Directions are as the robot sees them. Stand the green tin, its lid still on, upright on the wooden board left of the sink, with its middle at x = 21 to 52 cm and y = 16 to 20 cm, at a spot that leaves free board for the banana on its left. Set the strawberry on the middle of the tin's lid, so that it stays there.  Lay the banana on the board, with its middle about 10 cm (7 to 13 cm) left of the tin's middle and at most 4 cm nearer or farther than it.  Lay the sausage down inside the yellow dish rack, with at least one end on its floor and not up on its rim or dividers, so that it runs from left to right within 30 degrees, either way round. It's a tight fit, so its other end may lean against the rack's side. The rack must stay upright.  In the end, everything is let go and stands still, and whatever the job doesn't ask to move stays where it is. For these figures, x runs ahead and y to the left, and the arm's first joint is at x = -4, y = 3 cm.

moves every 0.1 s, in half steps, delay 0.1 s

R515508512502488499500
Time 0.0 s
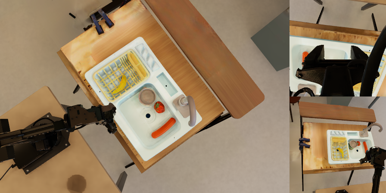C584 R472701254496599490432504573051

R527520527503476501500
R539530537504468503500
R542540544504464504500
R542542544504464504500
R539542543506462504500
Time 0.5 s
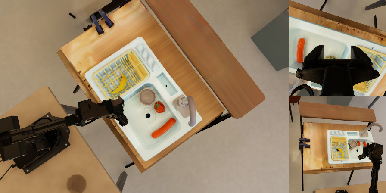C584 R481706260499600491417504555051

R539540541506462504477
R535538538504464504476
R532538538504464503487
R530538537504464503500
R526536534504464504500
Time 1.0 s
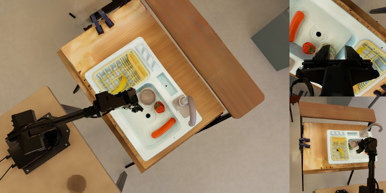C584 R490713267501600494405503530028

R524536530504464504500
R523536529504464503500
R518534527504466503500
R507524519504478503500
R504522516504480504500
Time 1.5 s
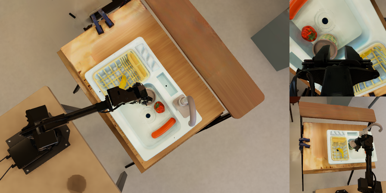C584 R496720271502600497400502502028

R505520515504476503500
R506524513502478504500
R501516511502488504500
R497514508502490504500
R498516505504486503500
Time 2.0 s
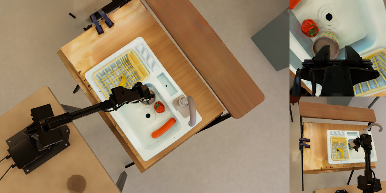C584 R497723273501600499401501486028

R497520504504484503500
R496522502502484504500
R495520503501488506500
R496514504501494506500
R495510503
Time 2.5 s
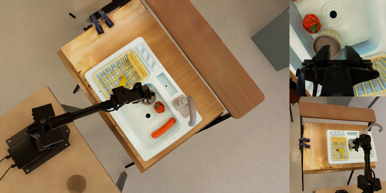C584 R498726274501600500403501476028

R495508503
R495506503
R495506503
R496504502
R496504500
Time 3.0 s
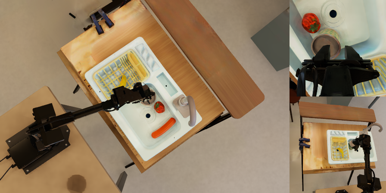C584 R498726274501600501403501475028

R496504502
hold
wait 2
R496512506500498500500
R492524511500496500500
R496526509
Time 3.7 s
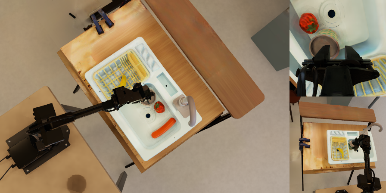C584 R497729274500600500403500475028

R498524505
R500514504
R500508504
R500502504500500500472
R500502504502500499472
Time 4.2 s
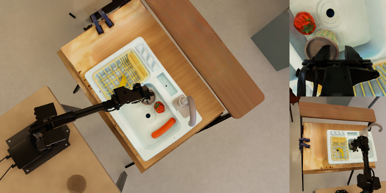C584 R497732274499600500403499475014

R500502504500498500486
R502502504499498498492
R501502502500500500492
R502502504500500500492
R499482503501498497492
R499462503
R498446496501500497492
R497436490501502497492
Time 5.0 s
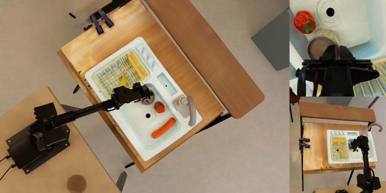C584 R496730275498600500404498474009

R498432487
R498436487
R499458489
R502476490
R502486490
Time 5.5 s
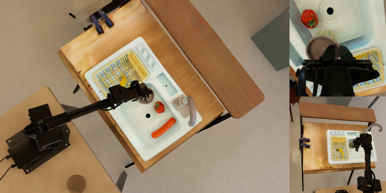C584 R495721274499600501404499473009

R502488490
R503486492
R503486492
R501490493
R500494496
hold
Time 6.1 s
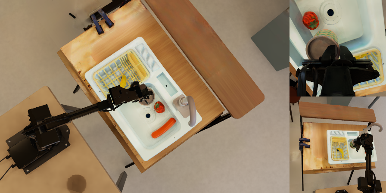C584 R496719274500600501403501474009

hold
hold
R493482508500498500492
R488468517500494500492
R471460532502502499492
R455464545500510500492
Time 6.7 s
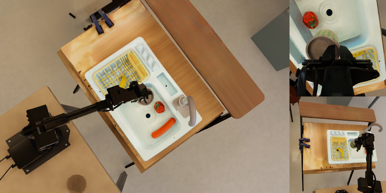C584 R494715274499600501403499474009

R454470546498508501492
R450482548498508501492
R445488550497512499492
R444492548497510499492
R443494551497508499492
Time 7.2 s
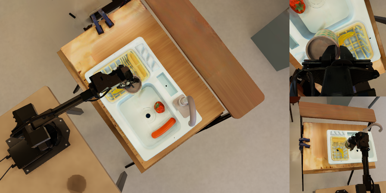C584 R482709286499600501401500487009

R441496552497510499492
R441498552497508499492
R441498552497508499492
R442498554498510501492
R442498554500508500492
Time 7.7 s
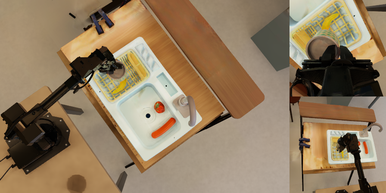C584 R470708297500600500400500498009

R442500554499510498492
R440504555499512498492
R442506554499510498492
R446522552497512499492
R449536550499516498492
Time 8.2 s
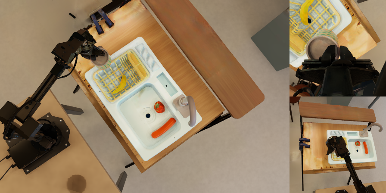C584 R456707308499600500401499512009

R455542545499514498492
R463556537
R468570530
R476562519
R484564513
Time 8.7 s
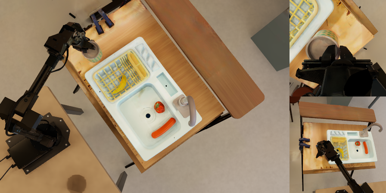C584 R447719317499600500402500520009

R489564510
R493552504
R495544503
R497542504
R498544501
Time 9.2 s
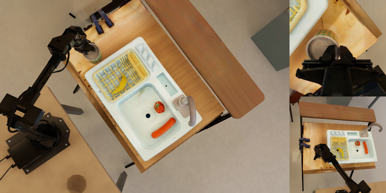C584 R447729318500600501402500520008

R496530502
R498524501
R501524502
R500526500498502501492
R502526499
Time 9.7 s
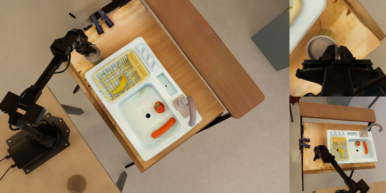C584 R447734318500600500402500520009

R501520502
R501520502
R500522500
R500522500
R500516500500502500520
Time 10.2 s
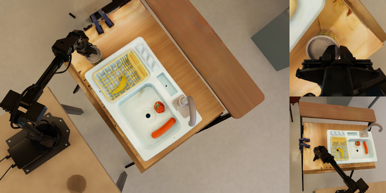C584 R446737318500600499402500520009

R500510500500502500520
R500510500500500500515
R500510500
R501508502
R500506500
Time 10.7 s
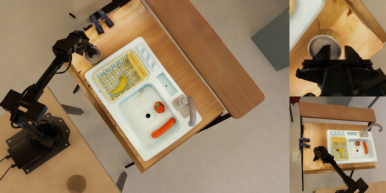C584 R447738318500600500402500520027

R500506500
hold
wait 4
R503476501502502499500
R505452502
R522430487
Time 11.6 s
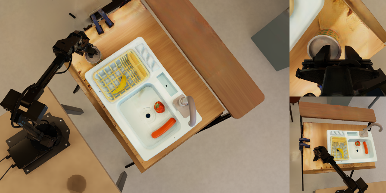C584 R447737318499600499402500521027

R538416474
R553432462504504498500
R559454457505508497500
R553468458502510499500
R552480456500510500524
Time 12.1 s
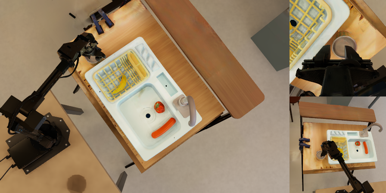C584 R459725310500600500403500526027

R556486456503508501524
R556490456501508502513
R560490454502510499500
R560492454502510499500
R556494456500510500500
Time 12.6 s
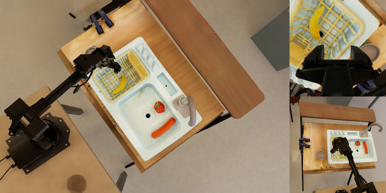C584 R473723299502600501405502531051

R558494455500510500500
R557498453501510502500
R555498454501510502500
R557496453500510500500
R559496452500510500500
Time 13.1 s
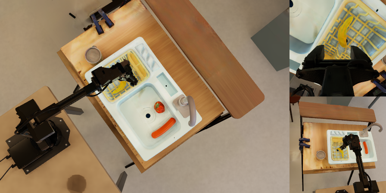C584 R487723288503600501408503538051

R555498454501510502500
R555500454501512502500
R555500454501512502500
R555500454501512502500
R555506454500514500500
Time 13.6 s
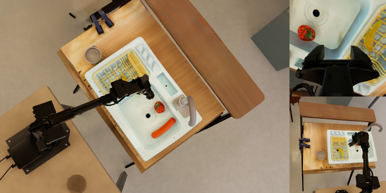C584 R502723277504600501412503547051

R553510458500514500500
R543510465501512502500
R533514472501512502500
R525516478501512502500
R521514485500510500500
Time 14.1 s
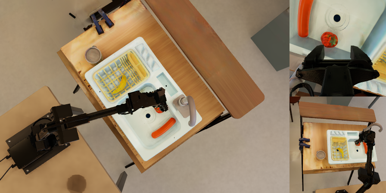C584 R512726269505600501417504556051

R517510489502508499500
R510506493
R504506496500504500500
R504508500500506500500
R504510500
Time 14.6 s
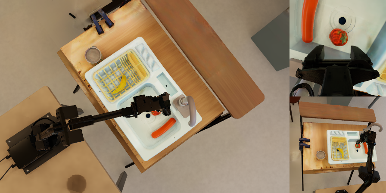C584 R514729267504600501420503560051

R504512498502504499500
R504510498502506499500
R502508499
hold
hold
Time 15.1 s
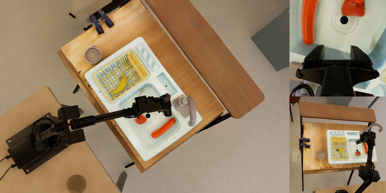C584 R515732267505600501422503562051

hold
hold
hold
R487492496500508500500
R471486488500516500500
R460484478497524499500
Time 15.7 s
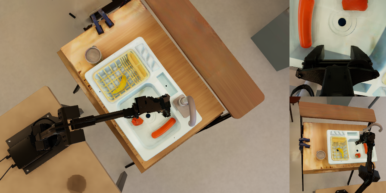C584 R514733266502600501425501566051

R456476471498528496500
R455480469496528497500
R458482470497530499500
R475486481497516499500
R479488484497516499500
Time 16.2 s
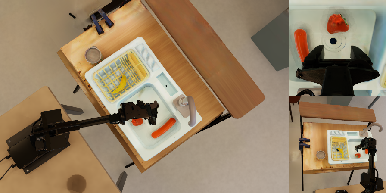C584 R503731260501600500444501583051

R474492484497522499500
R477492485499518498500
R482492487499516498500
R484492486499516498500
R485494488497516499500
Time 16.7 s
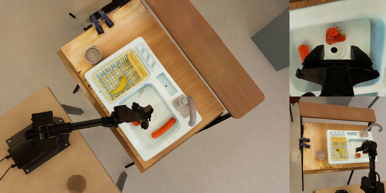C584 R497731258500600499458501591051

R488494490499514498500
R489496492499514498500
R488498490497518499500
R488500490498518501500
R495498494499510498500
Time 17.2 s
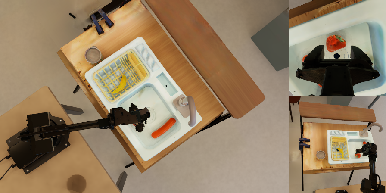C584 R494732256498600498473501596051

R498496496
R501492497
R501492497
R501494497
R501494497
R499496498
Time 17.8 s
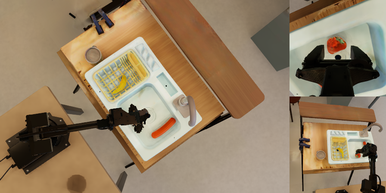C584 R494732256499600499474501597051

hold
hold
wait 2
R499518498499500503500
R499540498
R499548498
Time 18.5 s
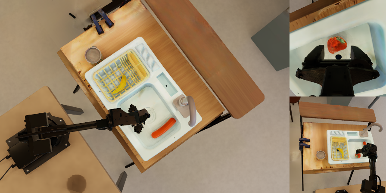C584 R494732255501600498474502597051

R497550499
R497540499
R497532499
R499520498
R497514499
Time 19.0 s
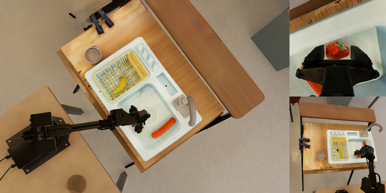C584 R494741255500600498474502597051

R497510499499502503494
R498506501499500503494
R500506500501500502488
R500506500501500502488
R500506500501500502488
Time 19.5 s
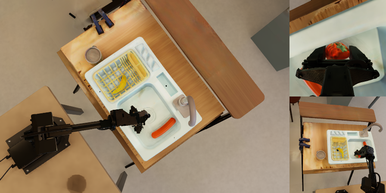C584 R494741255500600498475502597044

R500506500501500502488
R500504500500500500494
R500504500498500501494
R502488508500498500494
R504470516502496499504
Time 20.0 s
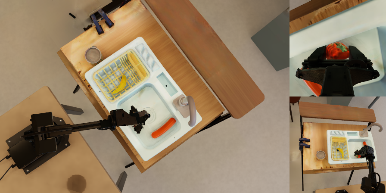C584 R494741255500600498475502597043

R506454517
R508438516
R508436516
R506440517
R504458512
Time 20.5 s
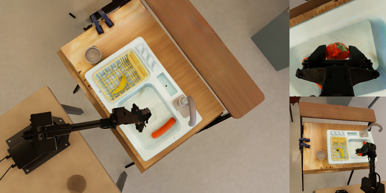C584 R496732256498600498475501597043

R501476511
R497486508
R496486506
R496486506
R496488506
R498490505
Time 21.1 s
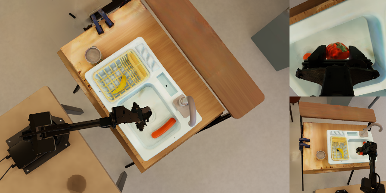C584 R496730257499600498474501597043

R499492503
R501496502
hold
hold
hold
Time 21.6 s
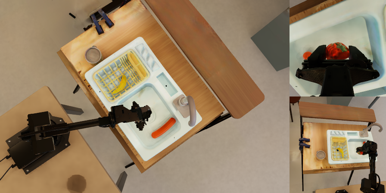C584 R496729258500600499474501597043

hold
R495486507500492500500
R489472514500484500500
R473470536500476500500
R460476549500472500500
R460484549500474500500
R458494550498476501500
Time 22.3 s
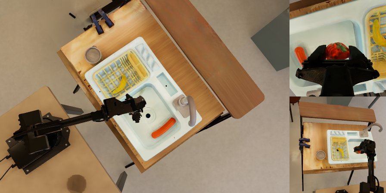C584 R490723267501600499459501591043

R454498552498474501500
R450498556499474503500
R451498558499474503500
R451500558498474501500
R455502554498476501500
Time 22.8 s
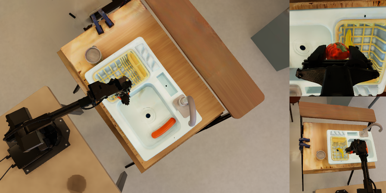C584 R480722281500600499441501581043

R457500557500474500500
R456500560499474498500
R459500552499476498500
R460502554500474500500
R459504556498472501500
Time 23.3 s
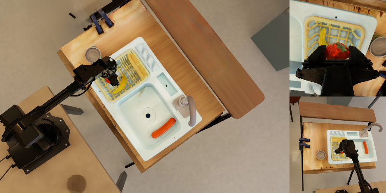C584 R470721293500600499427501568043

R467504546498478501500
R465506547498472501500
R462512553498462501500
R459518556498458501500
R462522553500460500500
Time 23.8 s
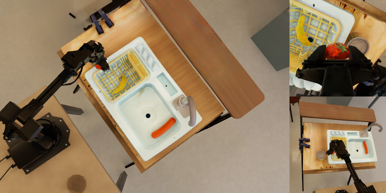C584 R461721305501600500413501549043

R471528544500464500500
R476532537500466500500
R479538530499482498500
R485540523
R488538517
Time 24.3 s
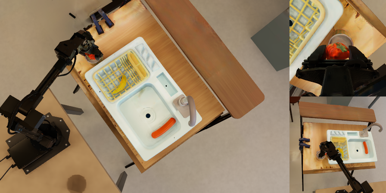C584 R454726314501600500404501526043

R493528508
R496524502
R499526503
R499526503
R498526501496500502500
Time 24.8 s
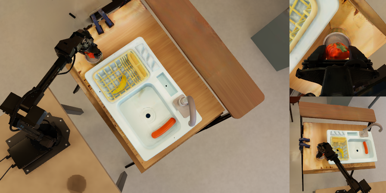C584 R452731316501600500403501526043

R498522501
R498524501
R500524500
R500522500
R500516500500500500514
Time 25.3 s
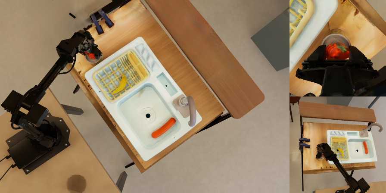C584 R452734317501600499403501526043

R500512500500500500509
R500510500500500500506
R500508500
R500508500
R500508500
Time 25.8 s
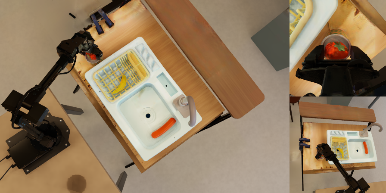C584 R452735317501600499403501526051

R500506500
hold
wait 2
R505478497
R511458495502504499500
R527438482501502497500
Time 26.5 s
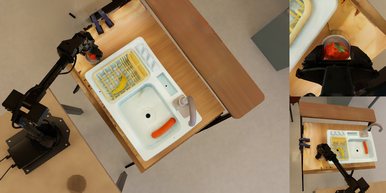C584 R452734316500600498403501526051

R537424470501496497500
R553436458503496496500
R560456450501496497500
R554472451498496496500
R554482448498498496494
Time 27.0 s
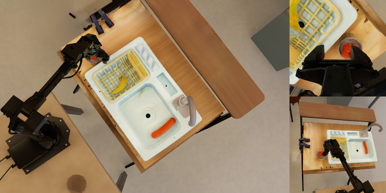C584 R462724308502600498402502522051

R555486445499496498494
R552492447497498499489
R551502450496498497492
R546510454498494496500
R542512463
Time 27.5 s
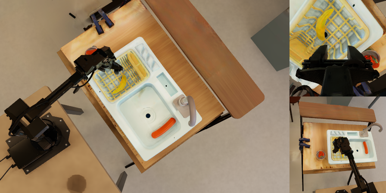C584 R473723297504600497401504515038

R532518470498498496500
R523520479498496496500
R516524483497494499500
R513520487
R512512487
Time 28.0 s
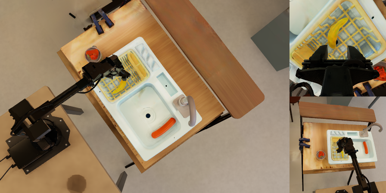C584 R478728293506600497401507512038

R508512489497498499500
R507512492
R505514493499496498500
R507514492
R504512491
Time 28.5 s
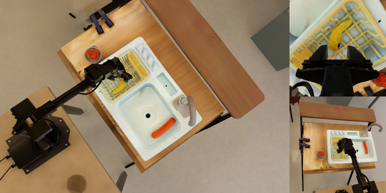C584 R479731293507600497401508510038

R505506493
R504502494
R504500496
R504498496
R504498496
R504498496
R503498496
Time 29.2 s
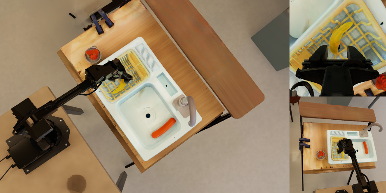C584 R480732292507600497401508510038

hold
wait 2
R504512498
R504524496
R502534495
R500536496
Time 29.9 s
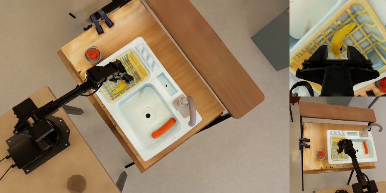C584 R481735292508600497401508510038

R501530497
R499522498498498501500
R499514498
R499508498
R497504499498500501494
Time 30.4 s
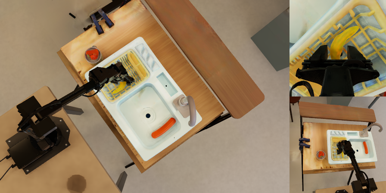C584 R481739291508600497401508509038

R498502501500500500494
R498502501500500500488
R498502501500500500488
R497502499500502500488
R500502500500502500488
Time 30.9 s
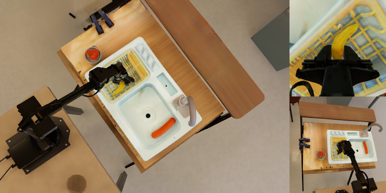C584 R481740291508600496401509509022

R500502500498500501488
R500502500498500501489
R498502501500500500489
R498502501500500500494
R500500500500500500494
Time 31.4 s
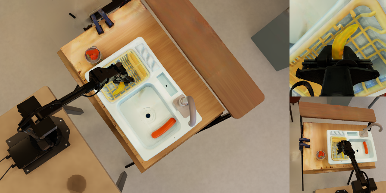C584 R481740291508600496401509509020

R501484506500498500494
R499468512502498499504
R503452514
R507438514
R508438516
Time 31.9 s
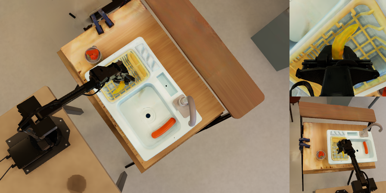C584 R482735292507600495401508509020

R507442514
R503462510
R499480507
R497486504
R497486504
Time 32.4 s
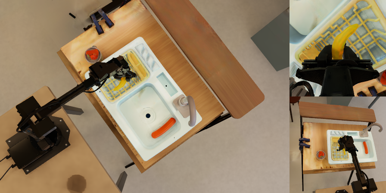C584 R483729293508600495401508509020

R497488504
R497488504
R497492504
R499494503
hold
hold
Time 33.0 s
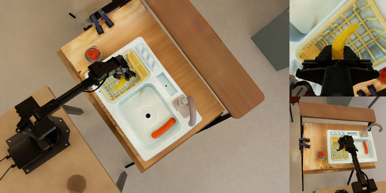C584 R483727294509600496401509509020

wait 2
R493486508497506499500
R485474514497512499500
R469478536499518498500
R457486548500520500500
R457494548500514500500
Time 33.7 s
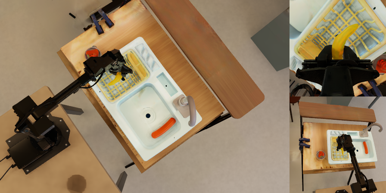C584 R478723299507600494403508521020

R457500548500514500500
R453506553498516501500
R454506555497514499500
R452512556497514499500
R450514556498516501500
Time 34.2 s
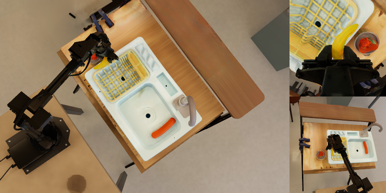C584 R467722312508600495407509536020

R451514554498516501500
R451514554497518499500
R449516555496520500500
R457518548498516501500
R457526548498518501500
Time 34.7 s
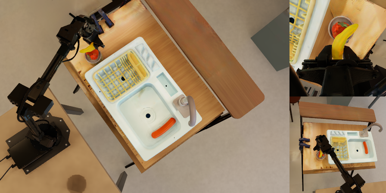C584 R455723325506600494414509551020

R454532550499526503500
R464528536499518503500
R468538530496514502500
R468548534498522501500
R471566530499514503500
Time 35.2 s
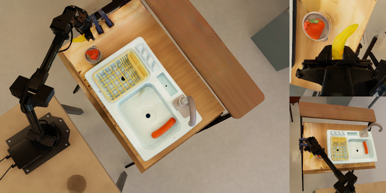C584 R448729333505600492427510568020

R473572522
R486552512
R493546504
R495544503
R493544499
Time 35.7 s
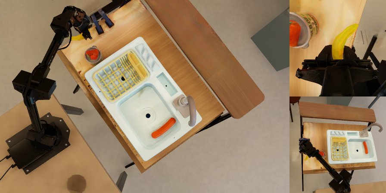C584 R445740337505600493427508568020

R495532498
R497526499
R498526501
R499528498
R499528498
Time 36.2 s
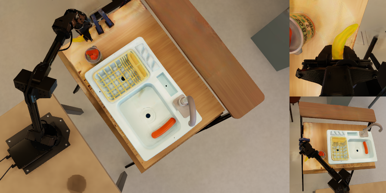C584 R444744337505600492427509567020

R503526496
R505526497498504501500
R506524495
R505520497500504500518
R504514498500504500518
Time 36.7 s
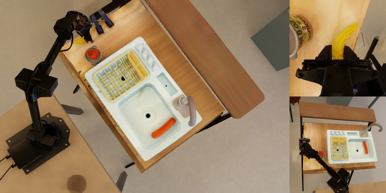C584 R444747337504600492427509567025

R502510499500504500512
R501510497
R501510497
R504512498
R502508499
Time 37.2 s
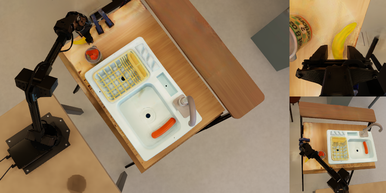C584 R444748337504600492427509568037

R502506499
R502502499
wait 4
R501476502
R504452503
R511420495
R517400485502496499500
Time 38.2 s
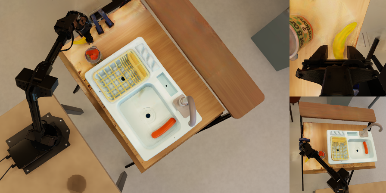C584 R444744336504599489428510569037

R537400463503498496500
R553412444502500495500
R560440436499502494495
R555464436498504496495
R552476438496504497500
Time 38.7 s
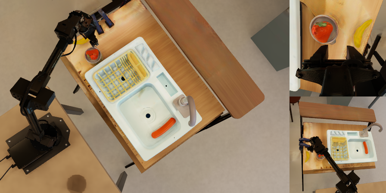C584 R454728327505600491428510569034

R552480438497502495500
R552484438497502495500
R550484439
R553484440500502496500
R553484440499502494500
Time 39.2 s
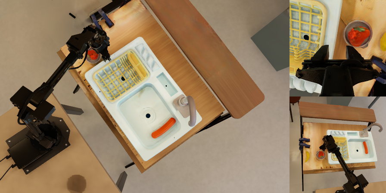C584 R467726311506599488430513570033

R553484440499504494500
R553484440497504495500
R552484438497502495500
R552486438497502495500
R552486438499504494500
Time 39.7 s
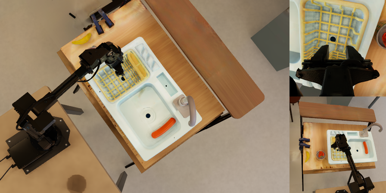C584 R478724298508599486431516571033

R553484440499504494500
R552486438497502495500
R553486440497502495500
R554486439497504495500
R554486439496504493500
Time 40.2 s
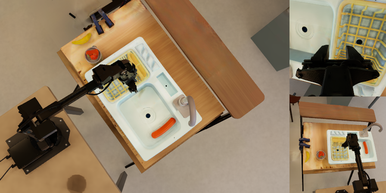C584 R491721282511598484433519572033

R554488437496504493500
R553494440496504496500
R554494439496504496500
R552498438496504496500
R551502436495504494500
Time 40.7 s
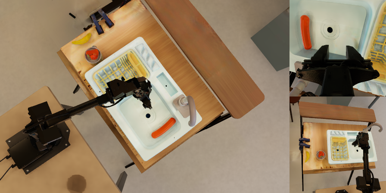C584 R503720268514597481436523573033

R550506439495504494500
R549518442495504494500
R545528446493504495500
R537528453493504495500
R527530464494504496500
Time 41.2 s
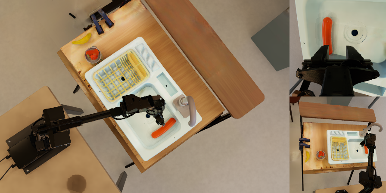C584 R514725255518596477440529574033

R519526475496502496500
R513524482496502496500
R510518484
R505514488
R504512491496502500500
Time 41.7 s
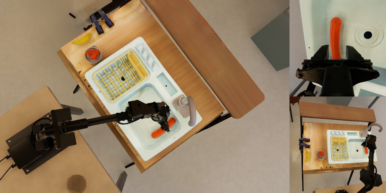C584 R518730251520595475441532574033

R504512491
R504514494496500497500
R504514494
R503514492497502499500
R503508492
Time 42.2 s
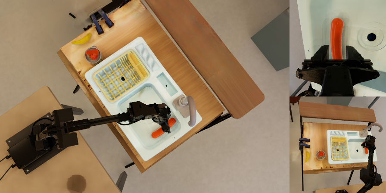C584 R519734250522594473443535574033

R500504496
hold
hold
hold
R502510495
R505524488
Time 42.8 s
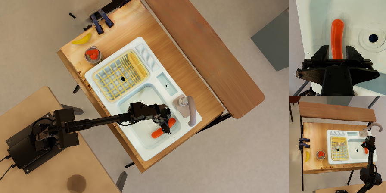C584 R519735249522594472443535574033

R506532486
R504534487
R504526491
R504518494
R502510495
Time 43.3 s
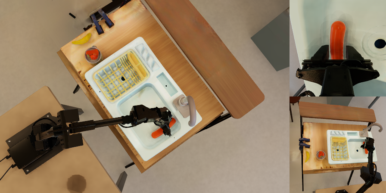C584 R520741247522594472443535574033

R503506496
R501502497500500500494
R501502497498500501494
R502500499500500500488
R500500500500500500488
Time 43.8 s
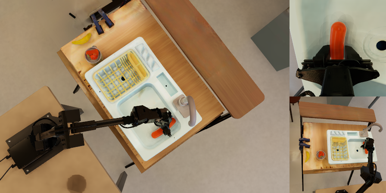C584 R520742247521594472443535574023

R500500500500500500488
R500498500499500498488
R500500500500500500494
R500498500500498500494
R496484497500500500494
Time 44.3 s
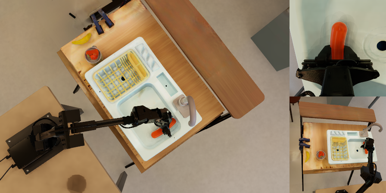C584 R520742247521594472443535575021

R494470496499504498504
R490452498500500500500
R487438500
R488436499502498499500
R490440498
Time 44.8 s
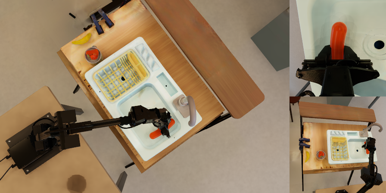C584 R518735246521593471443536574021

R494460501
R498478501
R498490501
R498492501
R498492501
R498492501
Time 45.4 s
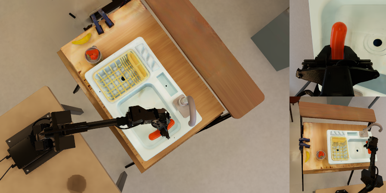C584 R518731246521593471443536574021

R498492501
R500494500
hold
hold
hold
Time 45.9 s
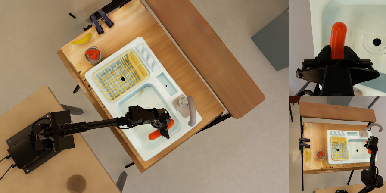C584 R518730246521593471443536574021

R493486513501490502500
R487472527504480504500
R473466540505472506500
R463468547504468509500
R454476556503466510500
R454486559504464512500
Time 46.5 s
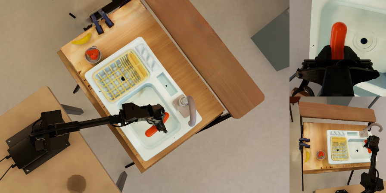C584 R511722253521595479426530561021

R452492560505464511500
R452494560504464509500
R449496559504464509500
R450498561504464509500
R451500558503464510500
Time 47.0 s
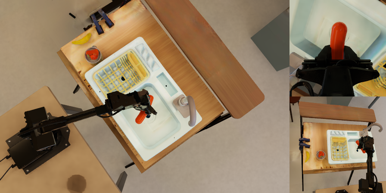C584 R500721266518598489409521536021

R453500557504464512500
R454502555504464512500
R454502552504466512500
R454504550504464512500
R457506548504464509500
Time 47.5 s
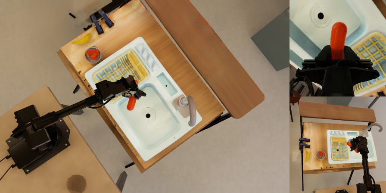C584 R491721278511599496401512510021

R460508545503464510500
R461510542504464512500
R463512539504466512500
R466516535504466512500
R470522533501472511500
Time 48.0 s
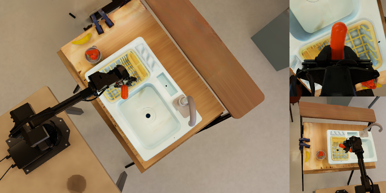C584 R482722288503600503403504477021

R471526532500478509500
R479534524500486504500
R484544517499492503500
R491548509
R494548505
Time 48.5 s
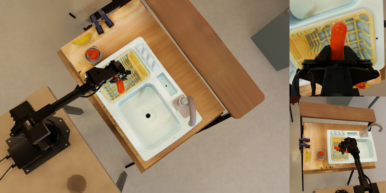C584 R478727292500600504405501468021

R496534504
R497530504
R497530504
R497530504
R497528504
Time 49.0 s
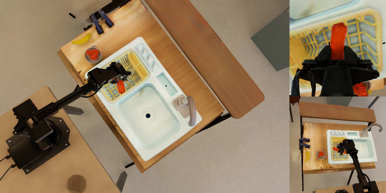C584 R478734292499600503406500467021

R496526502
R495526503
R495520503
R497518504
R497520504
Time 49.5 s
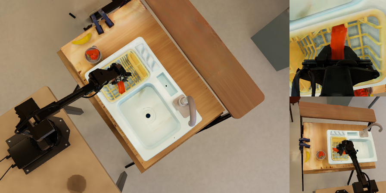C584 R478737292499600503406500467021

R497518504
R496514502
R497510504
R497510504
R497510504
R497510504
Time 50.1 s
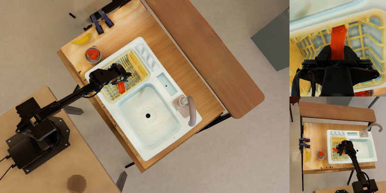C584 R478738292499600503406500467021

R495506503
R496504502
hold
hold
hold
R500500500500502500520
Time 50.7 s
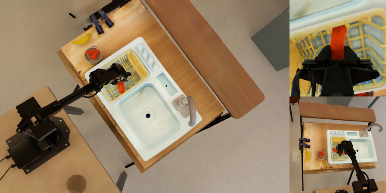C584 R477739292499600503406500467021

R500500500500502500520
R500500500500500500513
hold
hold
hold
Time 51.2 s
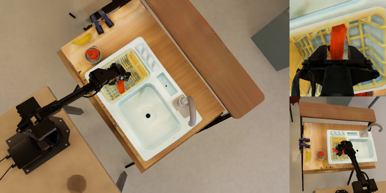C584 R477739293499600503406500466040

hold
R501484502
R501468502502500499500
R504456498
R506450495502502499500
R508428494
R506412495
R507418496
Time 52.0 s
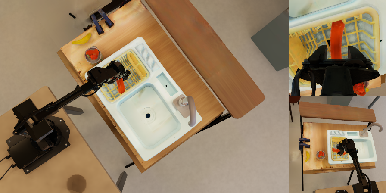C584 R477727293497600503406498466040

R506434495
R504464494
R504480496
R502490495
R502490495
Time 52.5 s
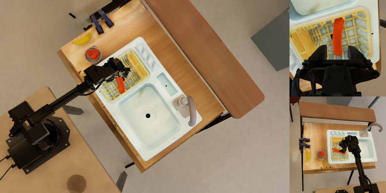C584 R477720293498600504406500466040

R502490495
R502490495
R501492497
R502494499
hold
hold
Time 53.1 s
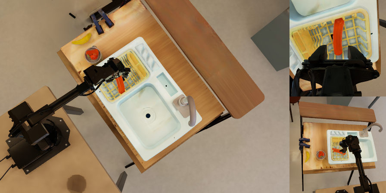C584 R478719292498600504406500466040

hold
hold
hold
hold
hold
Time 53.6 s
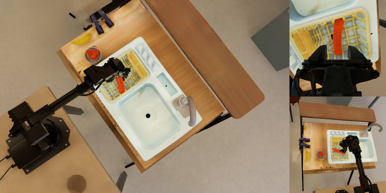C584 R478719292498600504406500467040

hold
hold
hold
hold
hold
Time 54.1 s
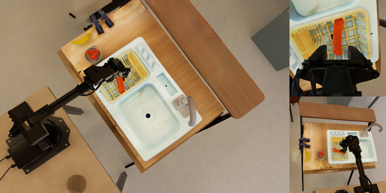C584 R478719292498600504406500467040

hold
hold
hold
hold
hold
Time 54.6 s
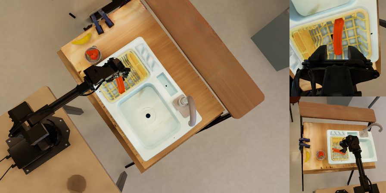C584 R478719292498600504406500467040

done
